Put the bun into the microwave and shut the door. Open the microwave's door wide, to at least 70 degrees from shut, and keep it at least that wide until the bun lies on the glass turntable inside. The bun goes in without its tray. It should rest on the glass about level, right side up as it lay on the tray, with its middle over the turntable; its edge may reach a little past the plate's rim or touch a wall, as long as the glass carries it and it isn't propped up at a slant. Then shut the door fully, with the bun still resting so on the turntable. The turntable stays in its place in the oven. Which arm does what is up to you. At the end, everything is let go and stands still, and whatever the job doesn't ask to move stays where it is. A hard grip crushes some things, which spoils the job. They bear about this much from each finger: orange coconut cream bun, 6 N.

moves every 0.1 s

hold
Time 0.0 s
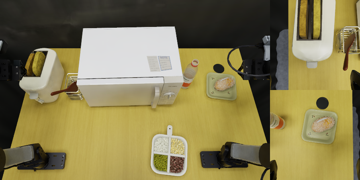C564 R609646340499589545600500502098 L388645339499587548600500501098

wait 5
R501503502500503500495 L510500495501502500460
R501507504500505500495 L520499491501504499460
R502511507500508500495 L532498485503506499460
R502512509501510500495 L539495481504506499481
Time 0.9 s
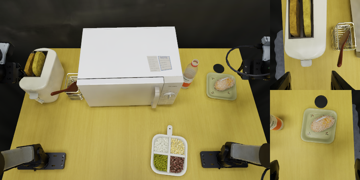C564 R609649341501590544600500498093 L395646336502587548600500494045

R501511511502511500495 L540495479505505498490
R502511511503512499495 L539495481505504498500
R503510511503513499495 L538498483504503498500
R503510511503513499495 L537498485504503498500
R503509511504513499495 L537499487504502498500
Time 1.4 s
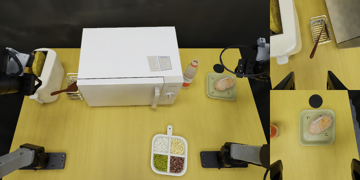C564 R610655345507590543599500484084 L413645328511585551598499480041

R503510511503513499495 L536498488505501498500
R503511510503513499495 L536498488505500497500
R504511511503513499500 L536498490505500497500
R504513511503513499500 L535499491506500497500
R504514511502513499500 L536499492506500497500
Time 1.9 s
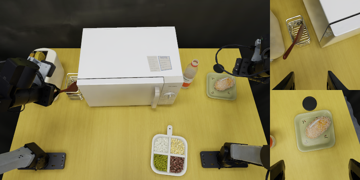C564 R610661348514589543596500471079 L431646321518583552595499468041

R503515512502513499500 L537500493506500497500
R503516512502514499500 L538500495506499497500
R503516511502514499500 L539502497505500497500
R504516510502514499500 L539503498505500497500
R504515510502513499500 L540503498506501497500
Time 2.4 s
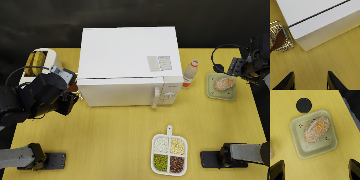C564 R611667351520589541590500457079 L447649316524581554592500460041

R504516510502513498500 L541502498506501496500
R503517510502513498500 L543503499506502496500
R503517509502513498500 L543504500506502496500
R503517509502514498500 L544505501506503496500
R504517509502514498500 L544506501505503496500
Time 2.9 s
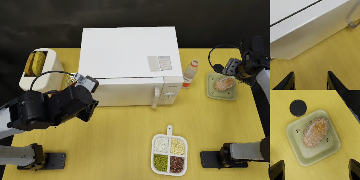C564 R611674354526589538583500444079 L464652314530578555588500452041

R504518509501514498500 L545506503505504496500
R504518508501513498500 L546506503505504496500
R503519507501513498500 L547506504506505496500
R503519506501513498500 L548506504506505496500
R503519506501513498500 L548505505506506495500
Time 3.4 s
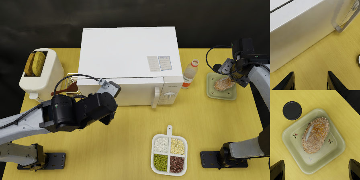C564 R611682357531589534574500433079 L481659313534577554584500446041

R503520506502514498500 L548504507507506495500
R503520505501514498500 L549503509507507495500
R503521505501513497500 L549502509507507495500
R503521505501513497500 L550503511506507494500
R503521504501513497500 L549504511506508494500
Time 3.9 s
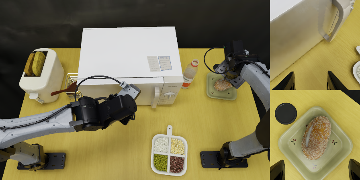C564 R611690359536588529563500423079 L497666317539574555580502440041

R503520504501513497500 L547504510505508494500
R503514502501510497500 L537500507504506495500
R503512501501509497500 L532498508504505495500
R503511500500508497500 L528497508503505495500
R502512500499507497500 L526498508503504495500
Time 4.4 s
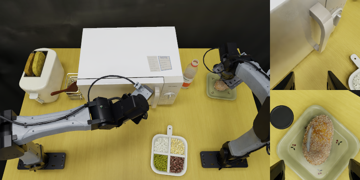C564 R611695361539588527554501416079 L508671319544572554576502435041

R502512499499506497500 L524499507503504496500
R502509498499505497500 L520498507502503497500
R503507498499504497500 L518496507502503497500
R503507498499503496500 L517495507502502496500
R503508497498503496500 L515496506502502497500
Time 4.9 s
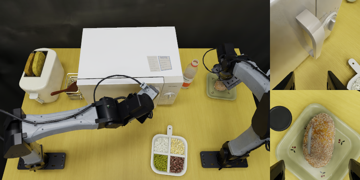C564 R611698361540588526550502414079 L513673320546571554574502433041

R502507497498503496500 L515498506502502497500
R502507497498503497500 L515498506502502497500
R502505497498502497500 L512496505501502497500
R503504497498502497500 L510494505501501497500
R503503496498501497500 L509492504501501497500
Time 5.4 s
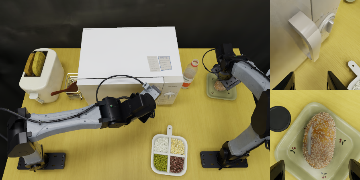C564 R611699362541588525548502412079 L515674321547570553573502432041

R503503496498501496500 L508493504501501497500
R503503496498501496500 L508494503
R503503496497501496500 L507495503
R502503496497501497500 L506496503
R502502496498500498500 L504497502
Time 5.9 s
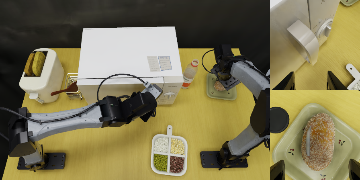C564 R612700362543587524548501412079 L517673322549569553573501432041

R501500497 L502498501
R501499498
R500499498
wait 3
R499498500
hold
R500498500
R500498500
R500498500
R506504503503500495500 L505506505
R512509506507500489500 L510512510
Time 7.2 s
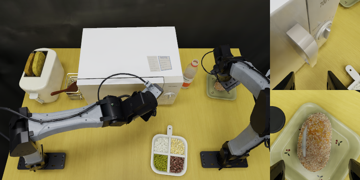C564 R613702360546586522547498412079 L518673322549569553573501431041

R516515509509501484500 L515518514
R518516516513500482500 L516520516
R516515520514500483500 L513513512
R514517519512500485500 L510505508
R510516518510501487500 L507499505
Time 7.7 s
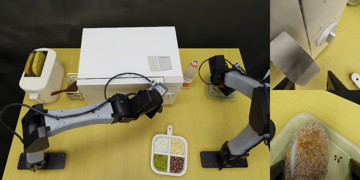C564 R618709361560574530547497412079 L523680327548570553573502432041

R508514516509501489500 L506498504
R506511514508501491500 L504500504
R505507511506500494500 L502502503
R504507509504500495500 L501502502
R503509507503500496500
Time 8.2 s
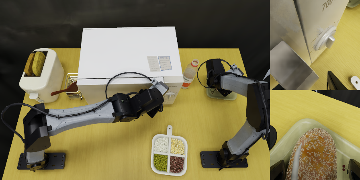C564 R619712363566567534547499412079 L524680328549569553573501432041

R503512505502500496500
R502515504502500496500
R501513504502500497500
R501509505502500497500
R501505505
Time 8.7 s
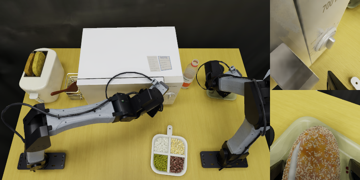C564 R620715364567565536547500412079 L524680328549569553573501431041

R501505504
R501506503
R501506502
R501505501
R500503501
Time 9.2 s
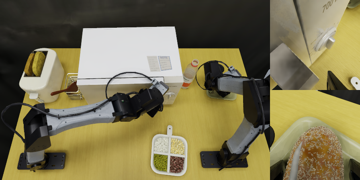C564 R620716364568564536547499412079 L524680328549569553573501431041

hold
hold
hold
hold
hold
R500500500499500501495 L500500499500500500460
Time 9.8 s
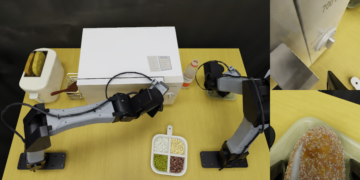C564 R620716365569563536547499412078 L524680328549569553573501431030

R500500500499500501495 L499500498500500500460
R500500500499500500495 L499500496500501500482
R500500500499500500495 L499501494500502500482
R500500500500500501495 L498501486500505500482
R500499500500500501495 L496501478500508500490
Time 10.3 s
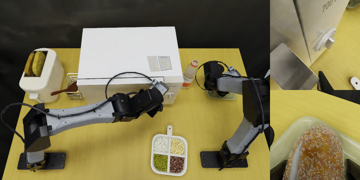C564 R620716364569563536547499412069 L524680328550568553572501431019

R500499501500500501495 L492501465500513501490
R500499501500500501495 L489501452500517502490
R500499501500500501495 L490501457500514502490
R500499502501500501495 L487502456500515502490
R500499502501500501495 L484502456500515502490
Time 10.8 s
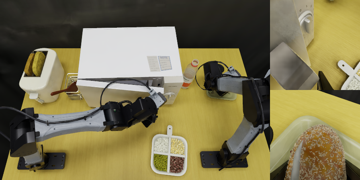C564 R620716364569563535547498412061 L522680316559567544560500420019

R499499502501500501495 L482501451500517502490
R499498502501500501495 L478502450500518503490
R499499502501500500495 L476502451500518503490
R499499502 L474502451500518503490
R499499501 L471502452500518503490
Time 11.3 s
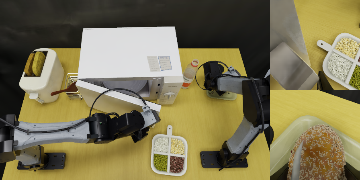C564 R620716364568564535547498412055 L516680299567567530541500409019

L469502453500518503490
L468502455500518503490
L465502456500518502490
L463502458500518502490
L462502459500518502490
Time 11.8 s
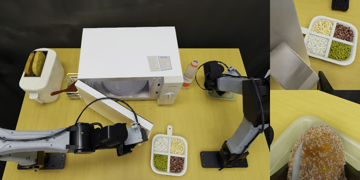C564 R620716364568564535547498412055 L505680283573567514519500402019

L461502463500517502490
L459502465500517502490
L458503466500517502490
L456502468500517502490
L455502470500517502490
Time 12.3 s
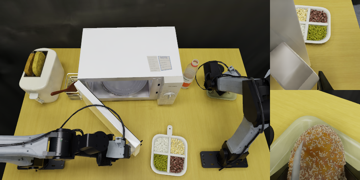C564 R620716364568564536547499412055 L492680271574567497496500400019

L455503472500517502490
R501497501 L453503474500517502490
R500495500 L451503476500517502490
R501493500 L451503478500517502490
R501489499 L450503481500517502490
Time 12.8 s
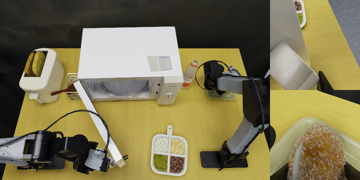C564 R620716365568563536547499412055 L476680262571568480473500404019

R501485498499499500500 L450503483500517502490
R501482497 L450503484500517502490
R500475497499498501500 L449503486500517502490
R500474496499497501500 L451503489500516502490
R500479495498497501500 L461504492500512502490
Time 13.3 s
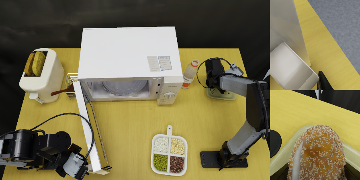C564 R620709365568563537547501412055 L459680257565568466453500412019

R500480492497495502500 L470503494500509501490
R500481491496493502500 L478503496500506501490
R499480490496493503500 L482503497500505501490
R500483489495493502500 L484503498500504501490
R501490488494494502500 L486502498500503501490
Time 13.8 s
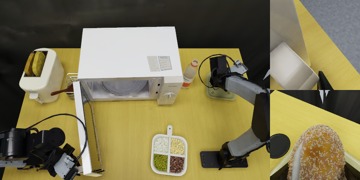C564 R619701364565564542553502415055 L453680256562568461447500415019

R501496488494495502500 L488501498
R501497489494495502500 L491501498
R501496489495495502500 L492501499
R501496488495494502500 L493501499
R501495488496494502500 L493501499
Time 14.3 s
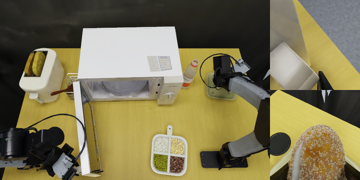C564 R619697363562565544556502417055 L452680256562568460446500416019

R501499488495495502500 L493501499
R501503489495497501500 L494502499
R501506491495498501500 L495503499
R501506491496498501500 L496503499
R500506492496498501500 L498502499
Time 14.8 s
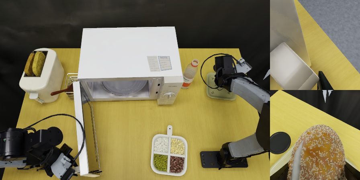C564 R619696362561566544558501419055 L451680256562568460445500416019

R501506492496498501500 L499502499
R501504493497498501500 L499502500
R501501496 L499502500
L499502500
L499502500
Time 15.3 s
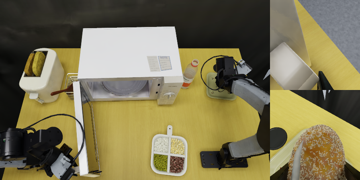C564 R619697360559568543560499420055 L450680256562568460445500416019

L500502500
L500502500
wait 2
R497498494500498500500
R493496487499494501500
R486492476499488501500
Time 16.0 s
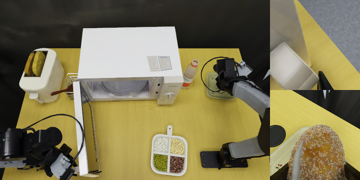C564 R619697357558568545561499421055 L450680256562568460446500416019

R480489470498483502500
R474489467497480502500
R470491467495478502500
R473496472494480502500
R473499470493480501500
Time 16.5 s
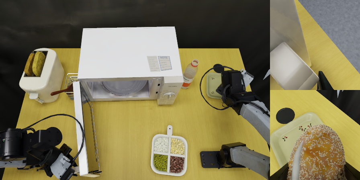C564 R611690344545569557577502437055 L450680256562568460446500416019

R471500468493479501500
R472500470493481501500
R471499470494481501500
R469500469493480500500
R471503470493482500500
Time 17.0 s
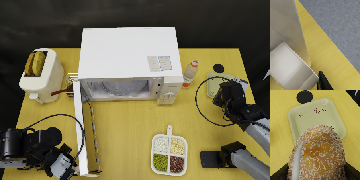C564 R599687333528572564591502458055 L450680256562568460446500416019

R470502470493482500500
R469503470493482499500
R469503472494483499500
R468501473496485500500
R468499474497487500500
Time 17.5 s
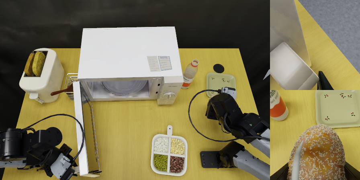C564 R585687322510576565599500486055 L450680256562568460446500416019

R468496476499488500500
R469493480501490500500
R467489483504491501500
R465488485505491501500
R476490492504496501500
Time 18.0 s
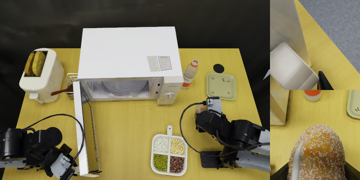C564 R570688312494577564600500510055 L450680256562568460446500416019

R475490495506497502500
R470489495507496503500
R459489491508492503500
R467489496507496504500
R465488500510497506500
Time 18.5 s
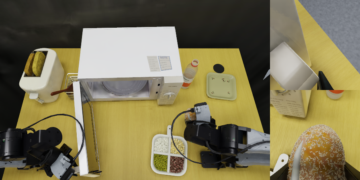C564 R560688307488575565598497521055 L450680256562568460446500416019

R460488501512497506500
R451487498513494507500
R461487501511497507500
R459487503512498509500
R456486504514498510500
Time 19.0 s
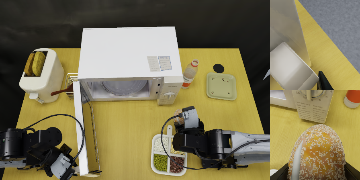C564 R547689305481569570596497529055 L450680256562568460446500416019

R447489503516496510500
R457488503514498509500
R456486505515499509500
R453486505516499509500
R446488505518498509500
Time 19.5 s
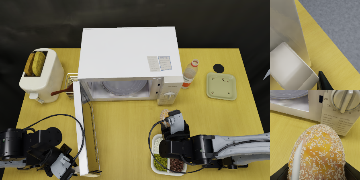C564 R533691306475558578594496534055 L450680256562568460446500416019

R457488504514499508500
R457486506515501510500
R453486508517503511500
R446490509519503510500
R459490506515503508500
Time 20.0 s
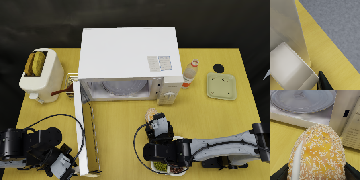C564 R518693308472544585594494534055 L450680256562568460446500416019

R460487510516505510500
R459485515517507511500
R454491519518509510500
R458493527518510509500
R463489534517510509500
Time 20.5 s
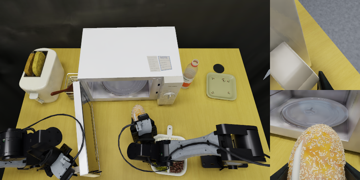C564 R503694314474528593596494528055 L450680256562568460446500416019

R467486539517511510500
R475485527513508509500
R478486528512507508500
R480486531511507507500
R478489540511508507500
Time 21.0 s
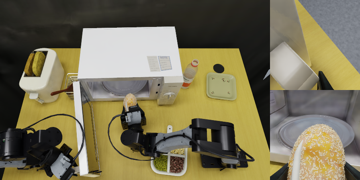C564 R494692327481513597598495519055 L450680256562568460446500416019

R484493530509507505500
R488493530508504505500
R490493532509502505500
R489494531508500505500
R489497536507499504500
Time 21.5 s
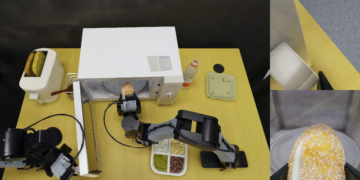C564 R492691341488504599599495512055 L450680256562568460446500416019

R488498536505498504500
R484499535504497504500
R484503533503496504500
R485510527498496502500
R486515522494496501500
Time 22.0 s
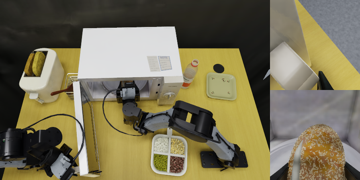C564 R491690355490501599599497510055 L450680256562568460446500416019

R487515514493496500500
R488518510490496500500
R490520507488496500500
R491516507487497501500
R492511506488498502500
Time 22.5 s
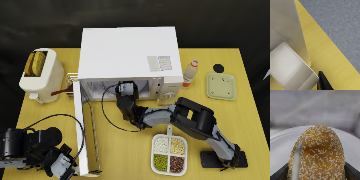C564 R489697360488514598599495513055 L450680256562568460446500416019

R493508503488498502500
R493507501488498502500
R494507500488499502500
R494507499488499502500
R495504499491499502500
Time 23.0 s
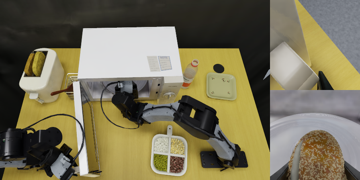C564 R489701360488528595599495514055 L450680256562568460446500416019

R495500499494499503500
R495498499496499503500
R495497499498499503500
R495496500499499503500
R495495500499499503500
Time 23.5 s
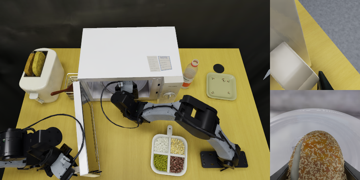C564 R489702360488531594599496514055 L451680256562568460446500416019

R495495500
R495495500
R496496500
R497496500
R498497500
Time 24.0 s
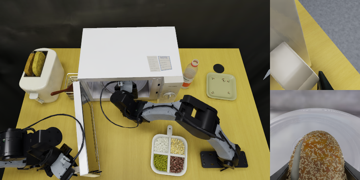C564 R488702360487532594599497515055 L451680256562568460446500416019

R499496500
R499497500
R499497500
R500497500
R500497501
R500497501
R500497501
R500497500
R500497500
R500498501
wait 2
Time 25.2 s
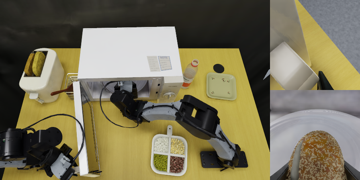C564 R487701360486532594599498515055 L451680256562568460446500416019

hold
hold
R500500500500501500528
R501500500500501500528
R501501500500501499516
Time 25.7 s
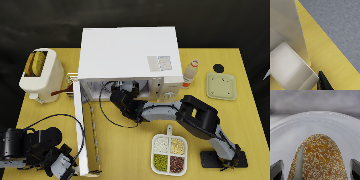C564 R487701360486531594599499515081 L451680256562568460446500416019

R503503500
R502503499
R502503499
R503501489501500499500
R505498479
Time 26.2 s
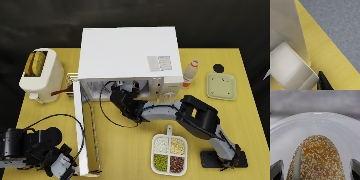C564 R488700360488530594599499513082 L451680256562568460446500416019

R508498465502500499500
R507498454
R508500451502499500500
R511502453
R515503455
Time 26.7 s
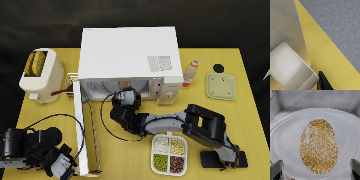C564 R489697343485528595599500516082 L451680256562568460446500416019

R516503456501501499500
R521502457500499498500
R525502457500498497500
R528502460499497496500
R531500463499496496500
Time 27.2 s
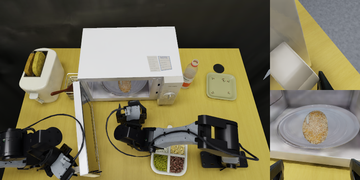C564 R494694326480527594598502520082 L451680256562568460446500416019

R534501465498495496500
R536501467497495495500
R538501469497494495500
R540501471497493494500
R543504473497493493500
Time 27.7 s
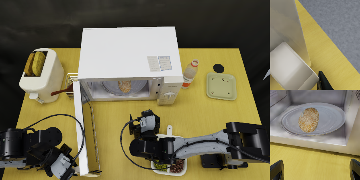C564 R507688313472529592596503528082 L451680256562568460446500416019

R543505477497492493500
R544506479497491493500
R545508482497490492500
R545509484496490492500
R544511485497489491500
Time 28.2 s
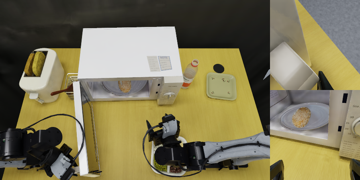C564 R524683306463530588593506536082 L451680256562568460446500416019

R542513487497489490500
R531516490498491489500
R526517492499492489500
R523519493499492488500
R524520493499492488500
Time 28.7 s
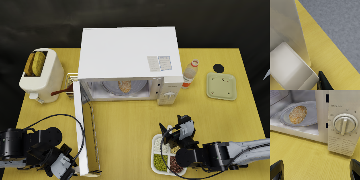C564 R536681304457531585590508543082 L451680256562568460446500416019

R520518494499493489500
R516519494500493488500
R514520494500494488500
R513520494500494488500
R512519495500494489500
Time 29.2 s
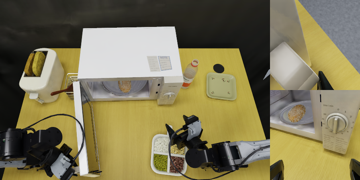C564 R541680303454532583588507546082 L451680256562568460446500416019

R512519495500494489500
R511519495500494489500
R508519495500495490500
R505520496500496490500
R503520496500496490500
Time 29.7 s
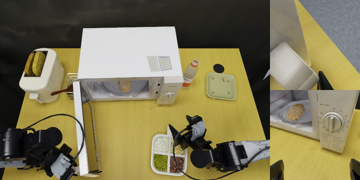C564 R544680303453532582588506548082 L451680256562568460446500416019

R502519497500496490500
R502519496500496490500
R502519496500496491500
R501515497499497492500
R500509498499498495500
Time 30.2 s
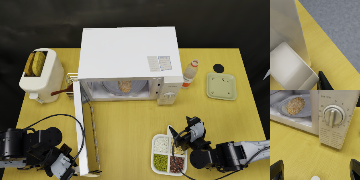C564 R544684302453535581587501550082 L451680256562568460446500416019

R499504499
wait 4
R500498501
R500498501
R500498501
R500498500
R500498500
hold
R500498501 L510500501500497500490
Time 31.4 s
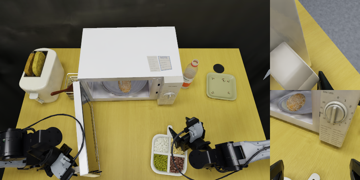C564 R544685302453537580586499551082 L451680256562568460446500416019

R500498500 L521500503500493500490
L535500506500487500490
L544499509500484500490
R500498501 L546499511500483499490
R499498501 L547498514500482499490
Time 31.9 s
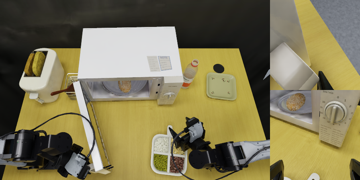C564 R544685302453537580586499551082 L463680258567568470459500409019

L547498516500481499490
R499498500 L545497517500481499490
R499498499 L544497520500481499490
R499498500 L543497522501481498490
L541497523501482499490
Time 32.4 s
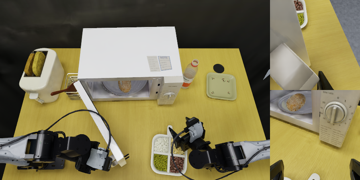C564 R544685302453537580586499551082 L480680264571568485479500402019

L540497525500481499490
L540497527500481499490
L537498527500481499490
L535499530500482500490
L534499532501481500490
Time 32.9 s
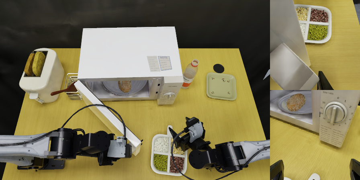C564 R544685302453537580586499551082 L495680274573568501501500400019

L533499532500482500490
L532499533500482500490
L530499536500481500490
L529499535501482500490
L527499537501482500490
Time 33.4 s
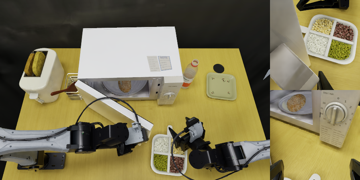C564 R544684302452537580586500551082 L507680286571569516523500403019

L526499540501481500490
L524499540501482500490
L523499541501482500490
L521499543501481500490
L519499542501482500490
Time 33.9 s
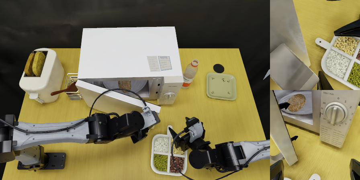C564 R544684302452537580586500551082 L517680301565569532543500410019

L517499543501482500490
L515499544501482500490
L514499544501482501490
L511499544501482501490
L508499539501484501490
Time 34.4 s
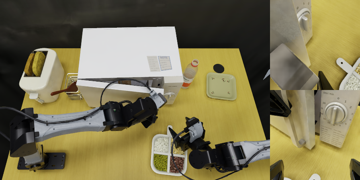C564 R544684302452537580586500551082 L523680318557569545562500422019

L505499532501487500490
L504499527501489500490
L503499524501490501490
L503499523501490501490
L502499516501493501490
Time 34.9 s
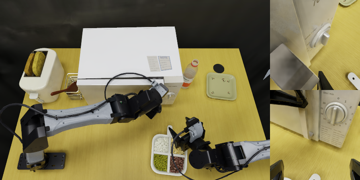C564 R544684302452537580586500551082 L524680327551569551570500429019

L501499513501494500490
L500499512501494500490
L501499513502494500490
L501499512502494500490
L501499511502494500490
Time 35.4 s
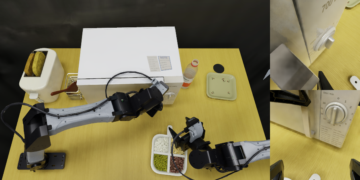C564 R544684302452537580586500551082 L524680328550569552572500430019

L501499508502496500490
L500499505502497500490
L500499504502497500490
L500499504502497500490
L500499505502497500490
L500499506502497500490
L500499506502497500490
L500499505502497500490
L500499505502497500490
L500499505502497500490
L500499505502497500490
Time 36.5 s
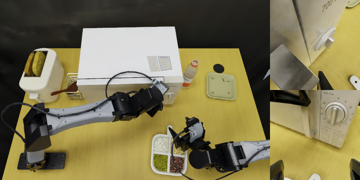C564 R544684302452537580586500551082 L524680328550570552572500431019

L500499505502497500490
L500499505502497500490
L500499505502498499490
L500499505502498499490
L500499504
L501499503
L501499503
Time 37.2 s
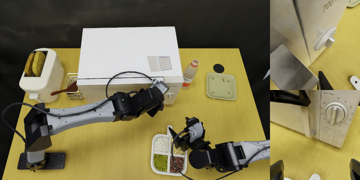C564 R544684302452537580586500551082 L524680328549570552573501431019

L500499503
L501499503
L501499503
L501499503
L501499503
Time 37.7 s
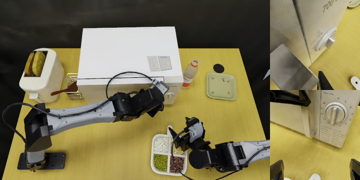C564 R544684302452537580586500551082 L524680328548570553573501432019

L500499503
L501499503
L501499503
L500499502501501499520
L499500500501501499520
L493491494500502499517
L491477483497505497500
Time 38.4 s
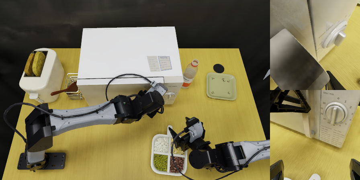C564 R544684302452537580586500551082 L522684329544569558576507435037

L481455473497506495500
L467439462496506496500
L470441465495506496500
L469434463494507494500
L468441456493509495500
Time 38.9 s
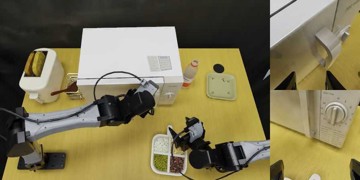C564 R544684302452537580586500551082 L511669326541566563579509439037

L476458458491511497500
L485470465491511496500
L495483473491510496500
L500490476491510497500
L501490476491511497500
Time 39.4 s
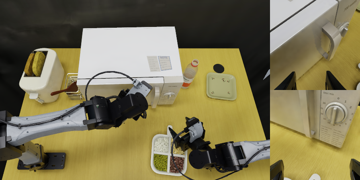C564 R544684302452537580586500551082 L505663322540566564579510439037

L503488476491511496500
L504487477491511495500
L506487479492510494500
L508492483493509495500
L509498488494507497500
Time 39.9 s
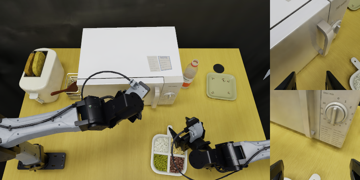C564 R544684302452537580586500551082 L504659318545567559576505435037

L509502491495506498500
L507502494496504499500
L505503497498503499500
L504502499
L502502501
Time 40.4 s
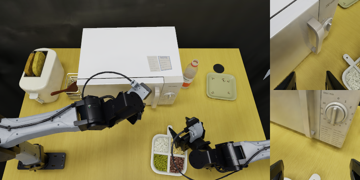C564 R544684302452537580586500551082 L506660316549569553573501432037

L502502502
L501502502
L501502502
L501502502
L500503502
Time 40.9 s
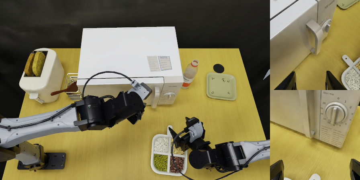C564 R544684302452537580586500551082 L507659316550568553573501431037

L499504502
L499504501
L499504501
L499504501
L499503501
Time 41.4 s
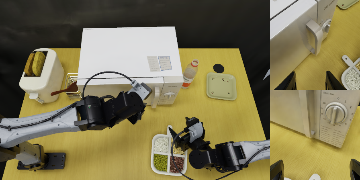C564 R544684302452537580586500551082 L507659316550568554573501431037

L499503501
L499502501
hold
hold
hold
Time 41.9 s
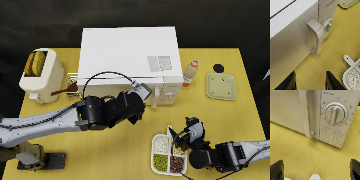C564 R544684302452537580586500551082 L506660316549568554573501432037

hold
hold
hold
hold
hold
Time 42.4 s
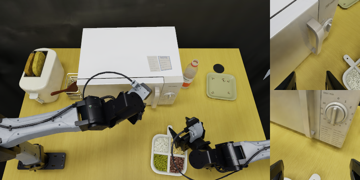C564 R544684302452537580586500551082 L506660316549568554573501432037

done
